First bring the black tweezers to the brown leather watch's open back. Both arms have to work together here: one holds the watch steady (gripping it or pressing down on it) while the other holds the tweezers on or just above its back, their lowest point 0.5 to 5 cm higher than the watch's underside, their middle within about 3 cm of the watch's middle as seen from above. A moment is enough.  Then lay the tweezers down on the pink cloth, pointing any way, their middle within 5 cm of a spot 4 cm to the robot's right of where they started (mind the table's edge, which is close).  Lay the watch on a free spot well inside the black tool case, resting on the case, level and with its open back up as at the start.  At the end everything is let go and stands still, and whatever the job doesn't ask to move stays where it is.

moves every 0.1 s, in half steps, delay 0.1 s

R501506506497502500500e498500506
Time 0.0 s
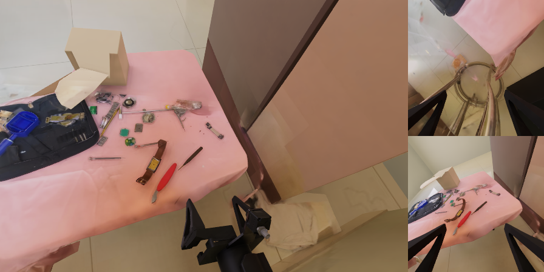C561 R519608273474536590594530515099e553607158 L404610235489596527591520463099e373564151

R505524517490506500500e493502518
R506546536482510500500e484502539
R507560558474516500500e475502565
R507574568467520499500e466498583
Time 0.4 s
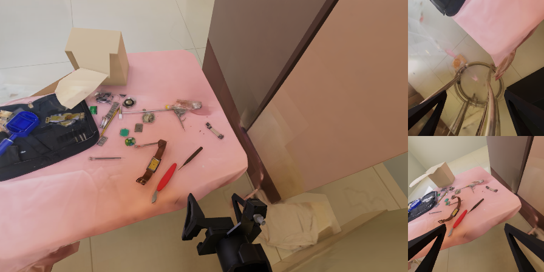C561 R521615279481546587595530504099e550607165 L404610235489596527591520463099e373564151

R500582572463522501500e461492595
R496584571458526501500e455484605
R487580567452526502500e449476613
R473568561452524505500e445464618
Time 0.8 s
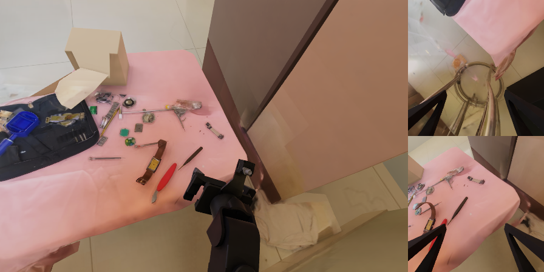C561 R524629294497569572594527478099e543603186 L404610235489596527591520463099e373564151

R468556552452524505500e445454618
R467542540451526504500e449444613
R462530528451524504500e451436607
R454520512453520503500e453432596
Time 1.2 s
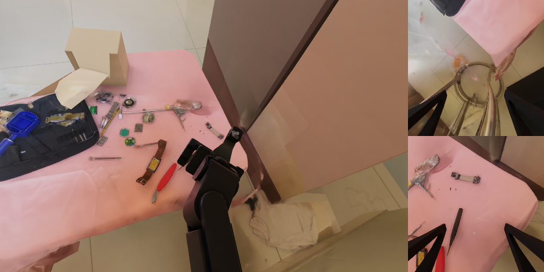C561 R520634305508588547586518452099e534593209 L404610235489596527591520463099e373564151

R452504502459520503500e456432583
R456490500465518502500e460432574
R460480498470516502500e467434563
R464480494476512501500e474444548
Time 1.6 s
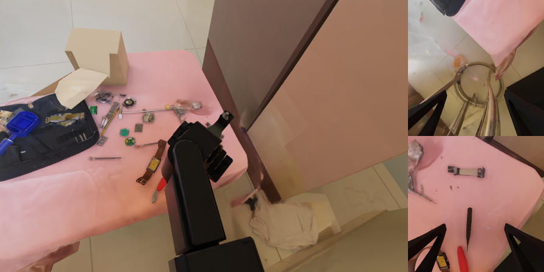C561 R515630307512597523577506436099e528580224 L404610235489596527591520463099e373564151

R469486490482508500500e479458532
R479496488487504500500e485476516
R482504490493500502500e489492504
R485508490
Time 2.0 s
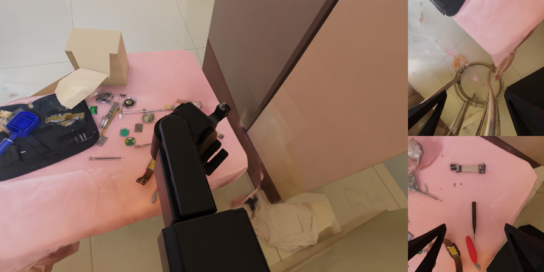C561 R512627307513598515574500433099e525574230 L404610235489596527591520463099e373564151

R486506491
R486504491
R488504493
R489504494
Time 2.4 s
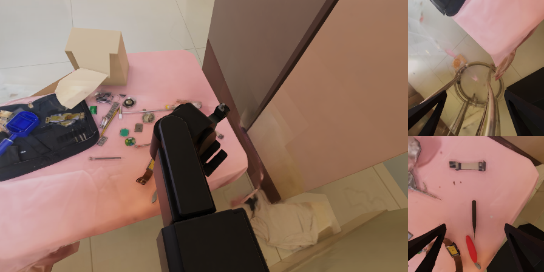C561 R511628306512598514575500433099e525574230 L404610235489596527591520463099e373564151

R495504496
hold
hold
hold
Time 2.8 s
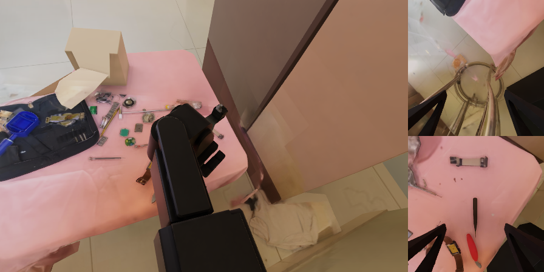C561 R511628306512598514575500433099e524574230 L404610235489596527591520463099e373564152

hold
L507502504501502498500e502500504
L530508514502504491500e505500517
L561518527504508483500e511502534
L594522546506514477500e518502556
L619524556506516471500e526500573
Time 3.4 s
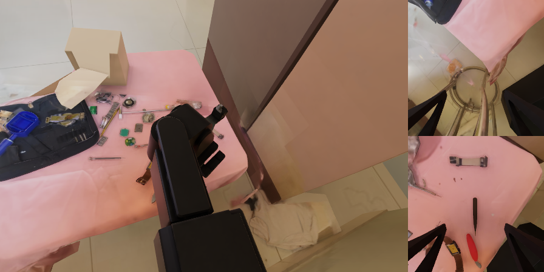C561 R511628305512598514575500433099e524574230 L415613240502595531591511459099e375564157

L634524558505516468500e531494585
L642524557507516467500e538488593
L646522555507514469500e544480598
L643522552504510473500e552472604
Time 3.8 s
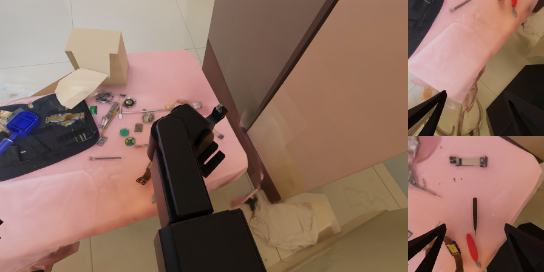C561 R511628306512598514575500433099e524574230 L444618251531588535586489450099e382562174

L637520550506510477500e559464608
L616520551507506482500e563454606
L595520552507500488500e567446601
L570520557513496497500e570440594
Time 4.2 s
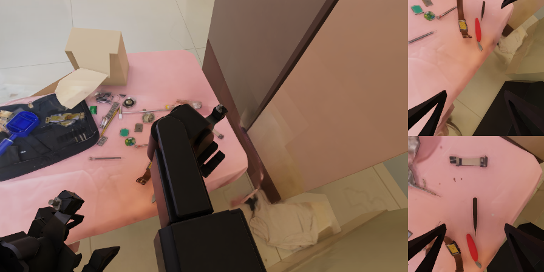C561 R511628306512598514575500433099e524574230 L471621261548579539582476447099e394554193

L550516559514494501500e574436586
L528512564516492505500e574434576
L506504572521490512500e573434565
L490494575524490515500e569436554
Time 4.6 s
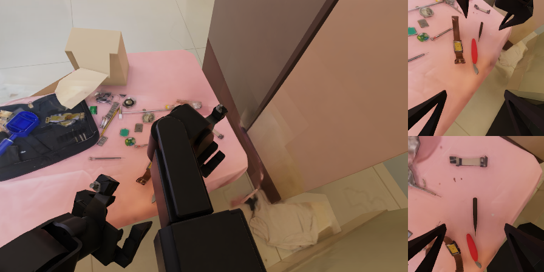C561 R511628306512598514575500433099e524574230 L479623272545573551585482451099e408542209

L483486571524490515500e564440545
L478480568524492515500e557448534
L477476559523494513500e547458525
L480478546517494511500e536466519
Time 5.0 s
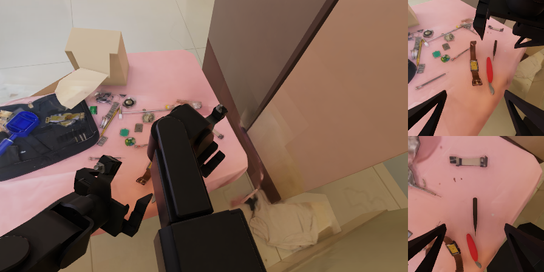C561 R511628306512598514575500433099e524574230 L476620285537566566589496455099e419533216

L489484530509498508500e522478511
L497488516e512488505
L498492509
L501492506
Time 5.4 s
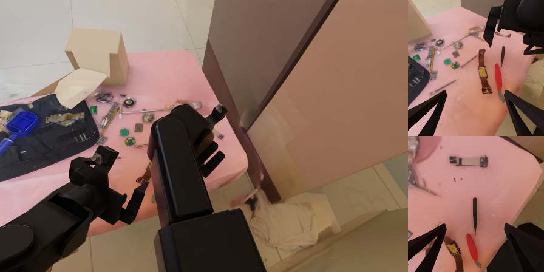C561 R511628306512598514575500433099e524574230 L474619288534565568590500456099e422530218

L502492507
L502492507
L501492506
L501494506
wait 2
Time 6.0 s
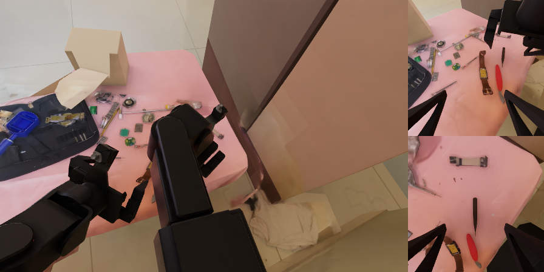C561 R511628306512598514575500433099e524574230 L474618289534565569590501456099e423530218

hold
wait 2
R503510503504500495460 L525514507504492498460
R505518507506500492460 L545526514505486497460
R500520500503500497460 L556536502501492496460
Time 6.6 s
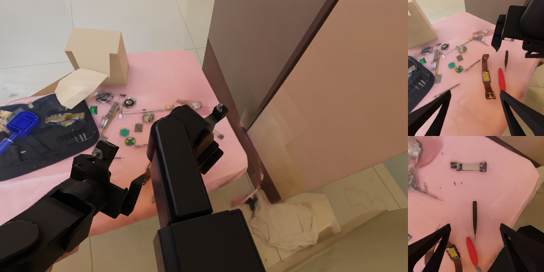C561 R512630307516597517574500433064e524574230 L476617293529561573592503461063e425532218

R497514500503500497467 L540550489497496495481e513572487
R498508506505500497483 L513548497e497572482
R497510503 L497550497495488493500
R495508503503498500500 L494540498
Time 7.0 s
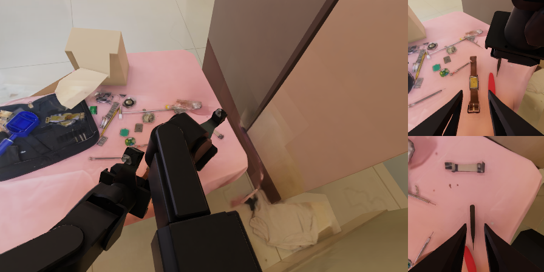C561 R513633306519596519574499433030e524574229 L483625291529562573593500463043e430541217

R498502506 L506528499
R496500505 L511520496e500536487
R496504502 L508524491e493540484
R496506505 L500530487497494495500
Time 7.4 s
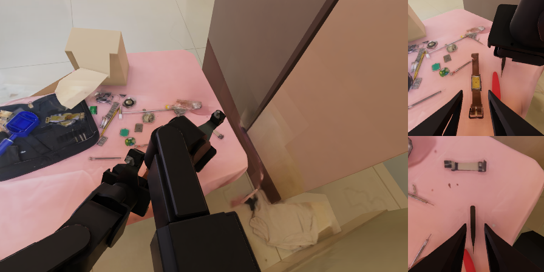C561 R513635307520596520574499433030e523574229 L485627293529561574593501463043e431546216

R496506505 L492530491
R496502505 L494530492
R499504504 L496528492
R499502504e508488512 L503524490
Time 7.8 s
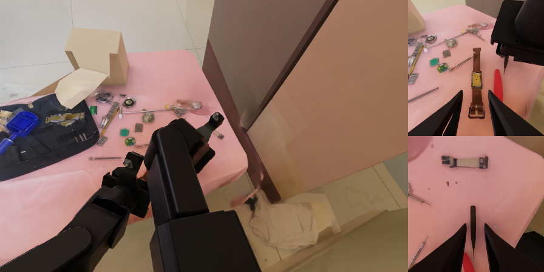C561 R512636307520596521575499433030e523573230 L482630293527561574593501464043e432549215

Re510490510 L507518488
R500500500500500500500 L500500500500500500500
R500500500500500500500 L500500500
R510502498
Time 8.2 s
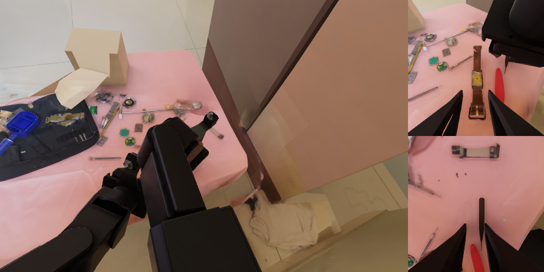C561 R508636307515597520574502433030e523572231 L483631293527561574593501465043e432549215

R513500500
R513498503
R515498504
R515500504
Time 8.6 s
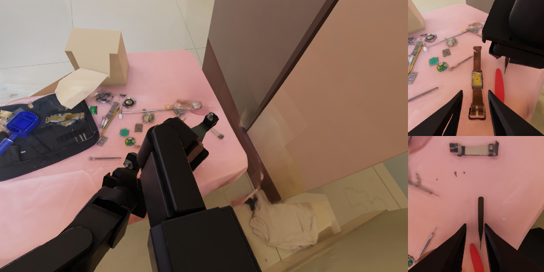C561 R508636306515597520574502433030e523572231 L483630293528561575593501464043e432549215

R515500504
R510500503 L500504497
R510500503 L500504497
R513490503 L502512491
R515482504 L503518487498502499500
R514482509 L504520483
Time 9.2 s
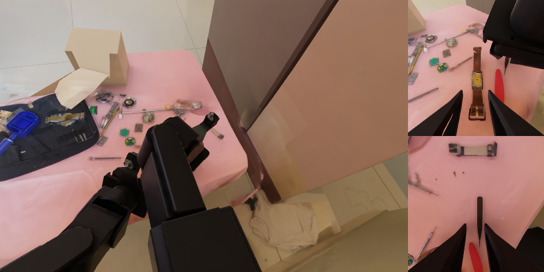C561 R508634306515597519574502433030e524572231 L483631292528561574593501464043e432550215

R517488511 L498512490
R520494511504500495500 L497508495
R522496511502500494500 L498506496
R521498509502500494500 L498506496e491512492
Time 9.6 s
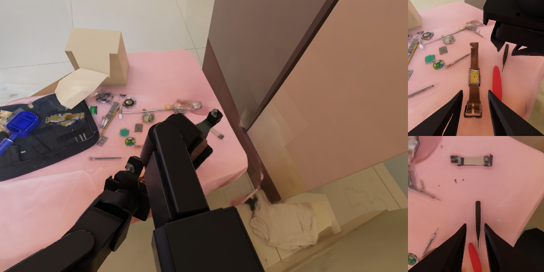C561 R510633307517596520574501433030e524573231 L484632292529561574593500464043e432551214

R518496510 L497506495e491512492
R513498506 L495508493495498496500
R509498505 L491506498
R506498505 L489502501
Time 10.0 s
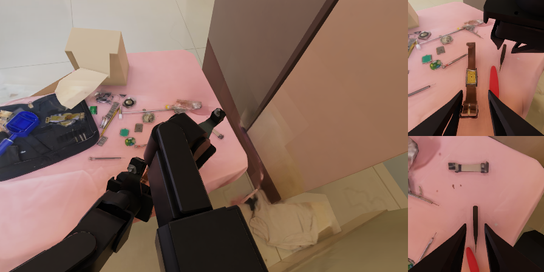C561 R512633308518596521574501433030e525572231 L485632291530561574593500463043e432552214

R506498505 L493500502
R506498502 L496500502
R506498502
R506496505
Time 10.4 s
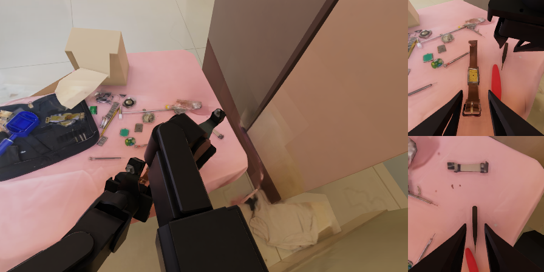C561 R513633308518596521574500433030e525572231 L484633291529561573593500463043e431552213

R503496505
hold
hold
hold
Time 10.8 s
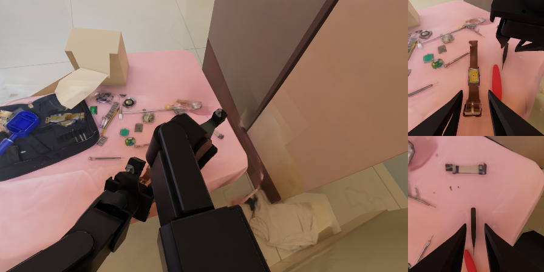C561 R513634308519596520574500433030e526572231 L484633291529561574593500463043e431552213

hold
R498508499
R498514499
R497510497
R496504499
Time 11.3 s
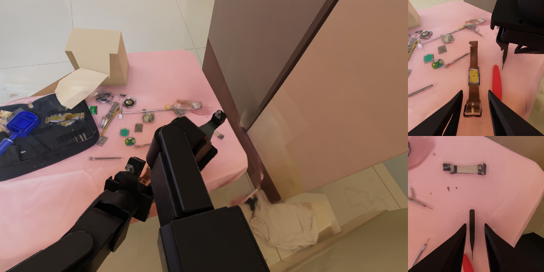C561 R514636307520596520574498433030e526572231 L484633291529561574593500463043e431552213

R496500505
R495500503
R496500502
R494500501
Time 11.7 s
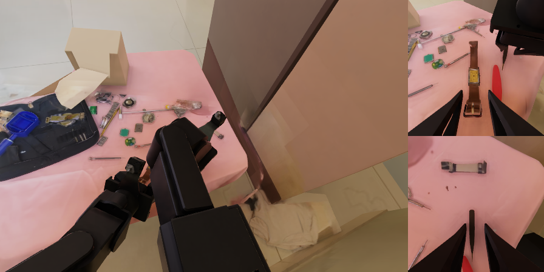C561 R514636308520596521574499433030e526572232 L484633291529561574593500463043e431552213

R496500499
R497500500
hold
hold
hold
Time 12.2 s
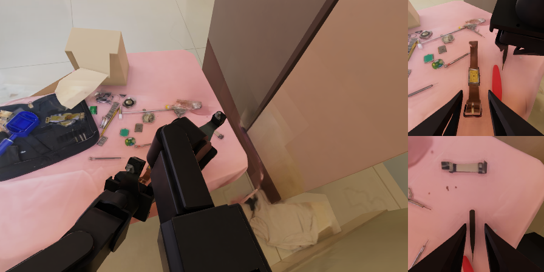C561 R514636308520596521574499433030e526572232 L484633291529561574593500463043e431552213

hold
R497498500500500500470 L501500498500500500460
R497498500500500500470 L501500498500500500460
R498498499500500500485 L501500498500500500472
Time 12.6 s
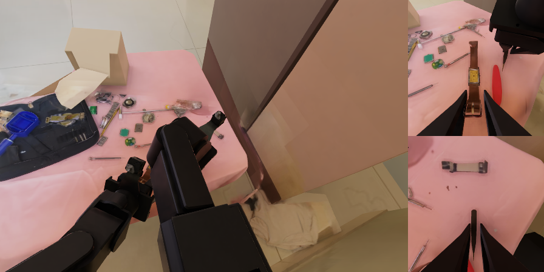C561 R513636308519596521574500433008e526572232 L484633291529561574593500463017e431552213

R498500499500500500493 L501500498500500500484
R500500500501500498493 L501500498500500500484
R500500500500500500493 L501500498500500500484
R496482499
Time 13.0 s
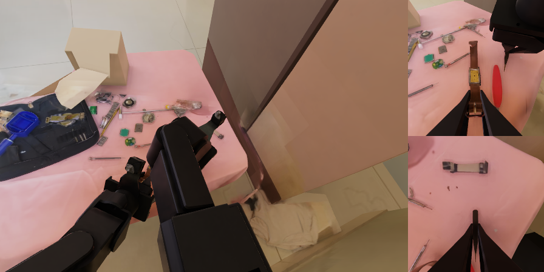C561 R514636308519596521574500433008e526571232 L484633291529561574593500463017e431552213

R493468499
R494458511507498495493
R492470504
R493484496
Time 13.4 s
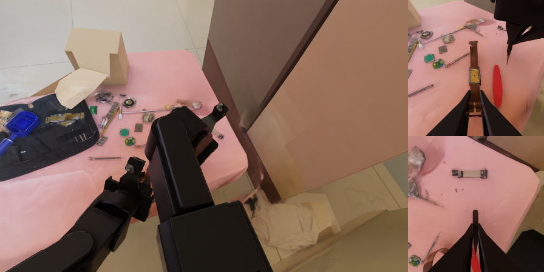C561 R513628309519596521573500432008e526571232 L484633291529561574593500463017e431552213

R493488496
R491488498
R493486499
R491486498
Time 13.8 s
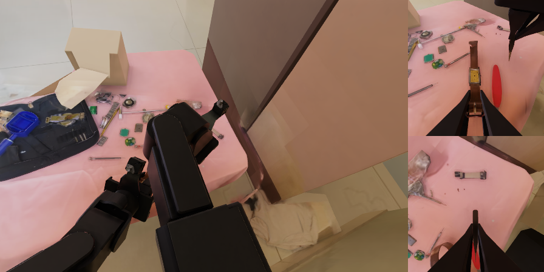C561 R512626309519596520573500432008e526572232 L484633291529561574593500463017e431552213

R494488498
R494494498
R497500497
R498504496e507502501
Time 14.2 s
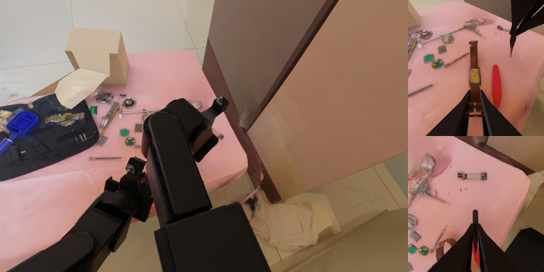C561 R512624309519596521574500432008e526572232 L484633291529561574593500463017e431552213

R498504496
R503502500
R510502500
R506502499
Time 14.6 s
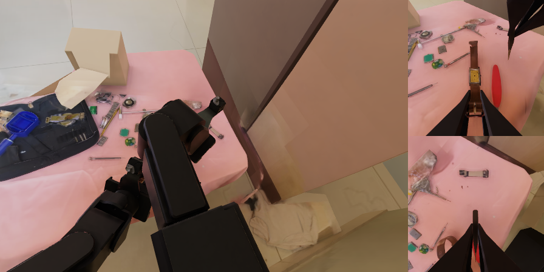C561 R510624308519596521574500433008e526571232 L484633291529561574593500463017e431552213

R504502498
hold
hold
hold
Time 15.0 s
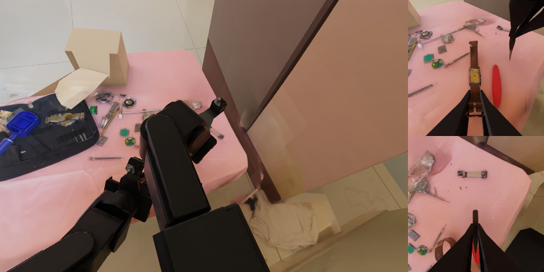C561 R511624308520596521574500433008e526572232 L484633291529561574593500463017e431552213

hold
hold
R485506496500502513494e501510493
R451518484500508541494e495528475
R422524469499516571494e490550453
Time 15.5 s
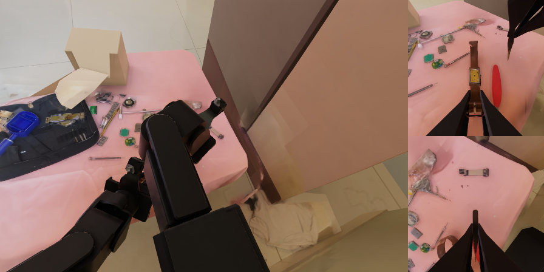C561 R508625308508597521572509431008e526575229 L484633291529561574593500463016e431552213

R413512467501522584494e481560438
R421494474506524578494e472554436
R445482486508518553494e474534453
R473486496505508522494e482514478
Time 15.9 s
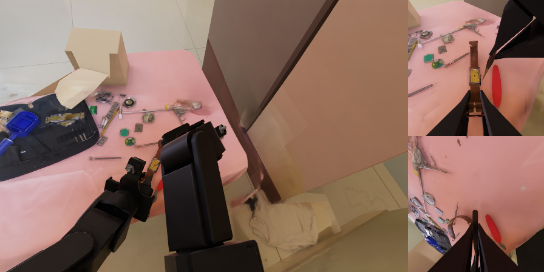C561 R497627303464590525548540422008e525583221 L484633291529561574593500463016e431552213

R480492499502502507494
R477494497
R475494495
R474494497
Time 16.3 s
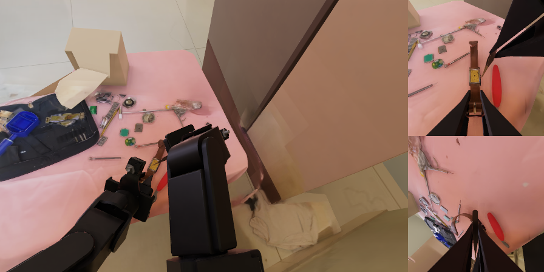C561 R498627303463589526546542422008e525584219 L484633291529561574593500463016e431552213

R474496494
R479498494
R490498500
hold
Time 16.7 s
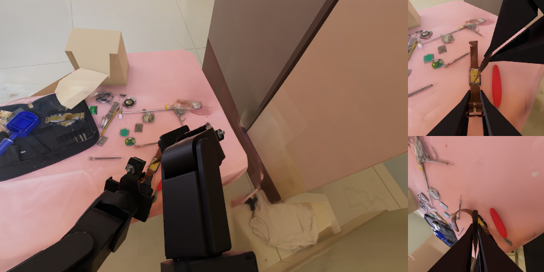C561 R494627302462589526546542422008e523584219 L484633291529561574593500463016e431552213

hold
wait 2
R523498503498500496494
R547494505499500492494
R571494511498502477494 L494482501
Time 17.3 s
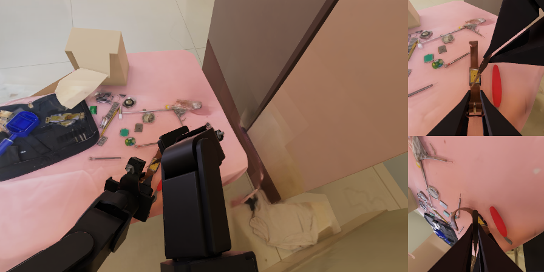C561 R495626301461589524547541422008e525584219 L484633291529561574593500463016e430551213

R591494518498506465494 L492462501
R571496514497504466494 L476442507500498500490
R542498509497502472494 L464420519
R530494511498502477494 L465418523504496498490
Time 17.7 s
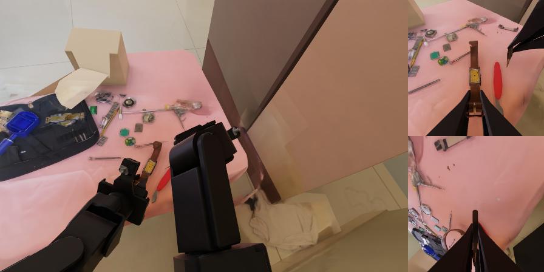C561 R507627302482596522552528420008e528583222 L479627290528563573593501464016e425549213

R531496510496502476494e518480525 L453444523504492498490
R535498508496502473494e518478525 L446472518503490497490
R541498510499502473494 L434486518501488498490
R541500510497502475494 L427486523503486500490
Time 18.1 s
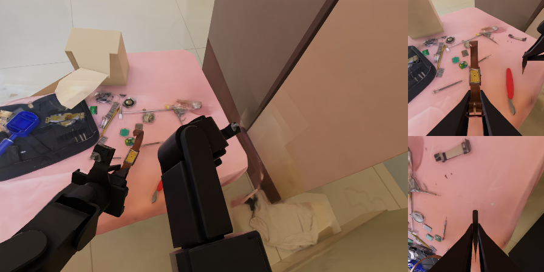C561 R511627302497598520555518418008e529580225 L468622292523563575596500470016e417544212

R538500508496502473494 L427484526503486500490
R539500509496504473494 L428484529503486500490
R538514508496504476494 L419486529503484500490
R539526506496502476494 L416486530503484500490
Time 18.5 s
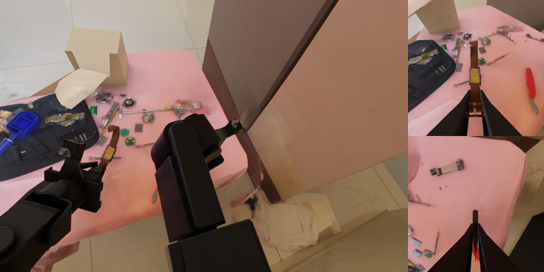C561 R516629303515597518556507417008e528577228 L455623294517563576598500478016e412544210

R530534498492502481494 L419486529504484501490
R518532497493502489494 L418486528504484501490
R504524498 L419488527503484500490
R501520498 L419490527503484500490
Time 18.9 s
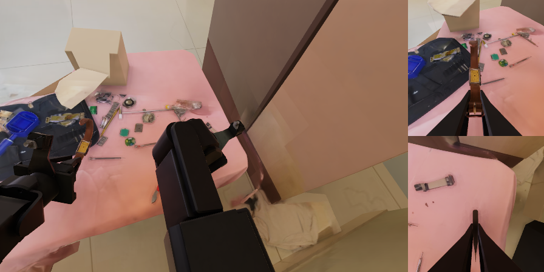C561 R521635303525595516555499417008e527574230 L441623297511562577599500487016e408544208

R500510500 L420490525503484500490
L425490522502484501490
L435492519502486501490
L449492518503490500490
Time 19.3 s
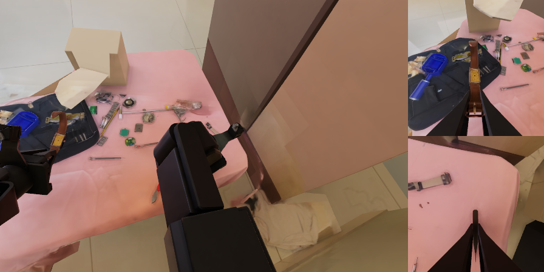C561 R521636303525596516555499417008e527573231 L428623300504562579600501495016e405543207

L463492514503492500490
L468494510501492498490
L472496508501492498490
L472498508500494500490
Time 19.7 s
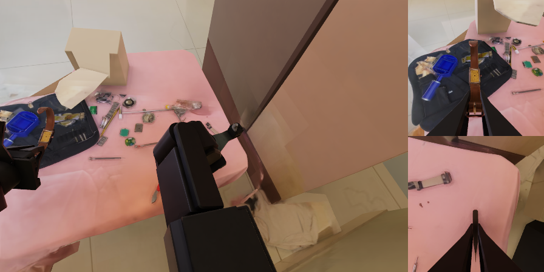C561 R521636303525596515555499417008e527573231 L423622301501561579600501498016e405543207

L474500507500494500490
L474498507500494500490
L476498507500494497490
L476498507501494498490
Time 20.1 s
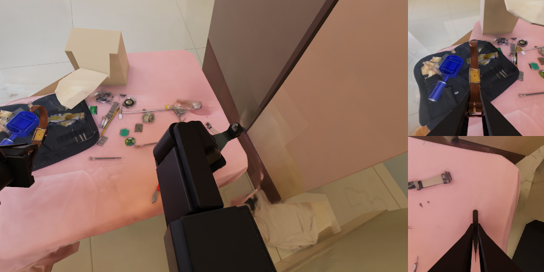C561 R521636303525596515555499417008e527573231 L420622302500561579600500499016e405543207

L478498505500494500490
L486498504
L493496505
L496496505
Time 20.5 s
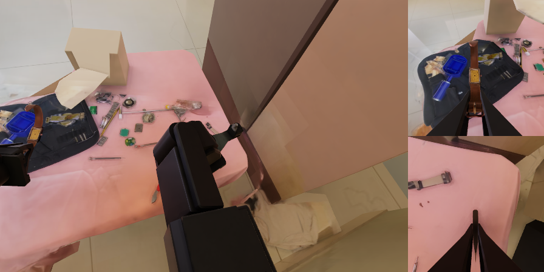C561 R521636303525596515555499417008e527573231 L418623302499562579600501501016e405544207

L496496505
L496496505
L497496503
L500496503
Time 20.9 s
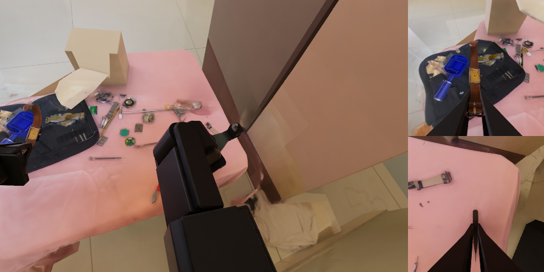C561 R521636303525596515555499417008e527573231 L417623302498562579600501502016e405544207

L502496504
L503496503
L502496501
L503496503
L503496503
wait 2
R500500500500500500515 L503510500
R500500500502500501515 L504520498
R500478500500500500512 L501528498
R501460498 L509538495
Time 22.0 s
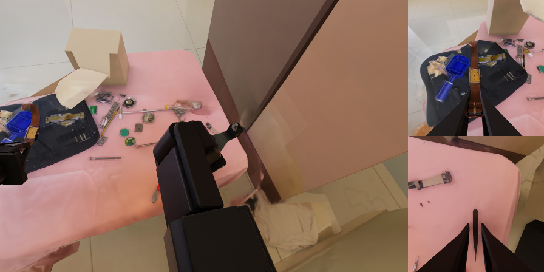C561 R519635303522597513555499416021e527573231 L416624303498561579600500503016e406545207

R499444504508498491500 L511536493
R494450498509500489500 L507526495
R488468490508500491500 L503518497
R486478489506498492500 L503516497
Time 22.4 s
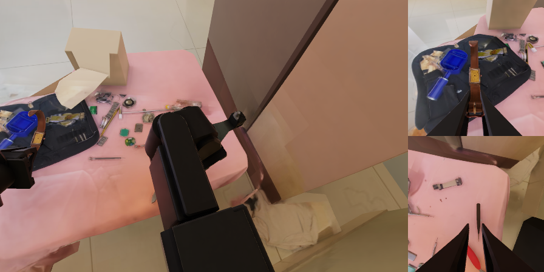C561 R519623304527595517554500416021e527573231 L416628302498561579600500503016e408547207

R485488490504496495500 L507516498
R482492488502496494500 L508518496
R481494485502498494500 L507516498
R477496487502498494500 L505516497
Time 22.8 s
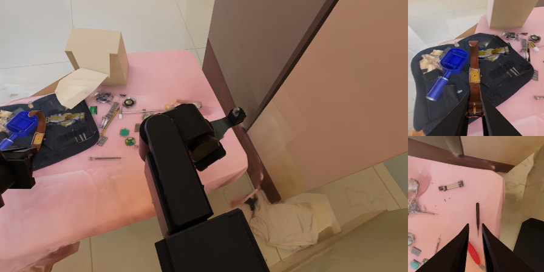C561 R518619303530593520554500416021e526574231 L416629302498562579600500503016e409548207

R477498487e476514483 L505516497
R479498485501496496500e477514481 L508516496
R472504480 L508516496
R481502485503498497500 L508514496
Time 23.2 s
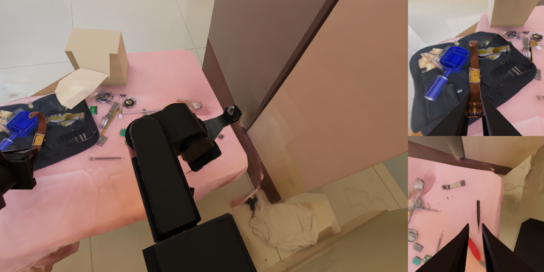C561 R515617302532593521555500416021e524574229 L416631302498562579600500503016e410549207

R489502491 L507512498
R485506490 L505510497
R488508490 L508510496
R490508490 L508510496
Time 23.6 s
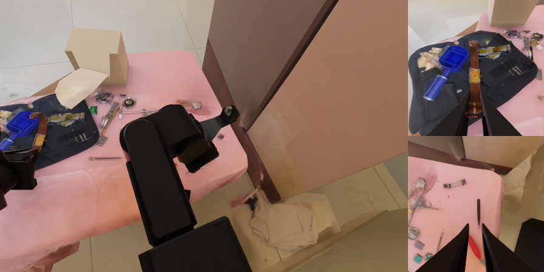C561 R515616302533592522554501416021e523575229 L416631302498562579600500503016e411550207

R489508488 L508510496
R490508490 L505508497
R491506492 L504502498
R495502496
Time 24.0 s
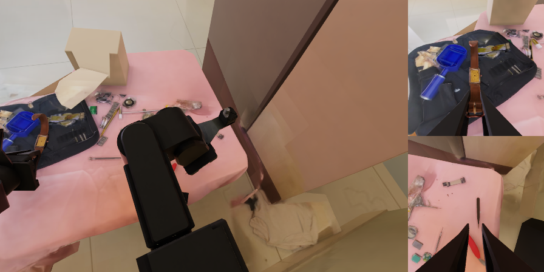C561 R514617301533592522555500416021e523575228 L417632302498561579600500503016e411550207

hold
hold
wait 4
L503502500500500500525
L500502500500500500525
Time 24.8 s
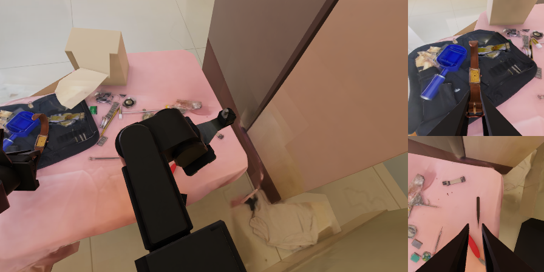C561 R514617301533592522555500417021e523575228 L417632302498561579600500503020e411550207

L501502498500500500520
hold
hold
hold
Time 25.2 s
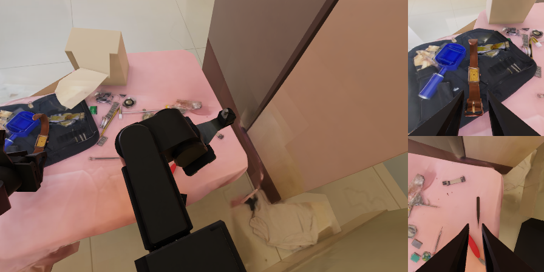C561 R514617301533592522555500417021e523575228 L418632302498562579600500503039e410550207

L497498503
L497476500
L498456496
L503424484
L487394481
L493402476
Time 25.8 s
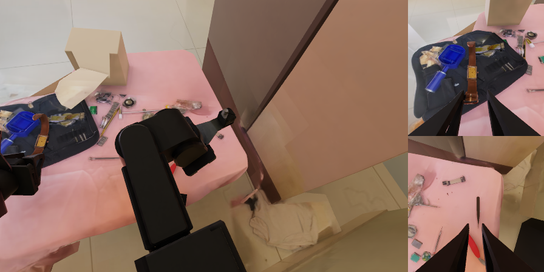C561 R514617301533592522555500417021e523575228 L417623298496562578600502504039e403545205

L506426474503504497500
L512462482501504496500
L504478495
L489484504
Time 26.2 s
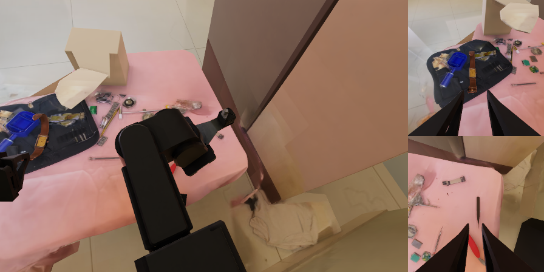C561 R514617301533592522555500417021e523575228 L420616294499562579600501501039e395538202

L485484506
L485484506
L485486506
L490492502
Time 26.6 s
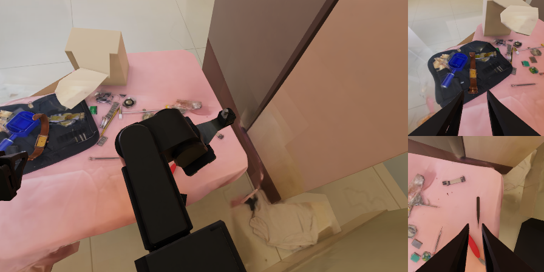C561 R514617301533592522555500417021e523575228 L418614294498561579600501502039e394538202

L497498500
hold
hold
hold
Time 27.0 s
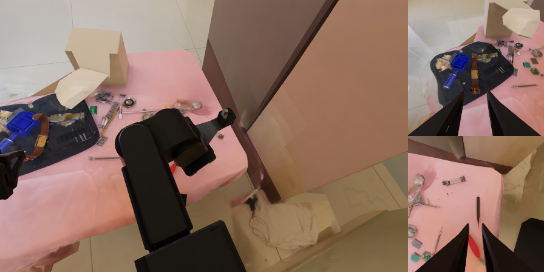C561 R514617301533592522555500417021e523575228 L418614294498561579600500502039e394537202

hold
hold
hold
hold
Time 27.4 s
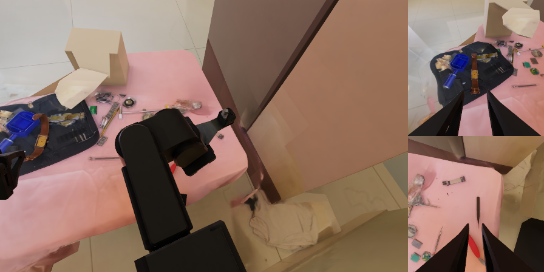C561 R514617301533592522555500417021e523575228 L418614294498561579600500502039e394537202

hold
hold
hold
hold
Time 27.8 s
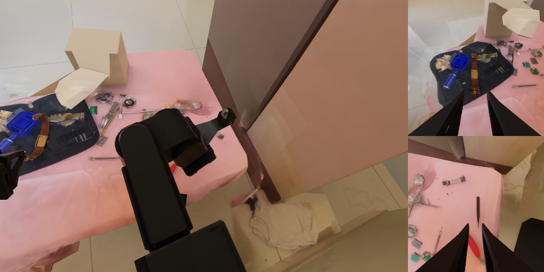C561 R514617301533592522555500417021e523575228 L418614294498561579600500502039e394537202

hold
hold
hold
hold
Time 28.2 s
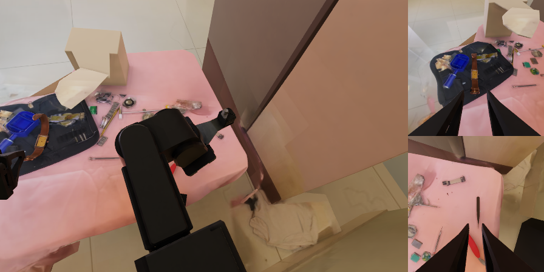C561 R514617301533592522555500417021e523575228 L418614294498561579600500502039e394537202

done
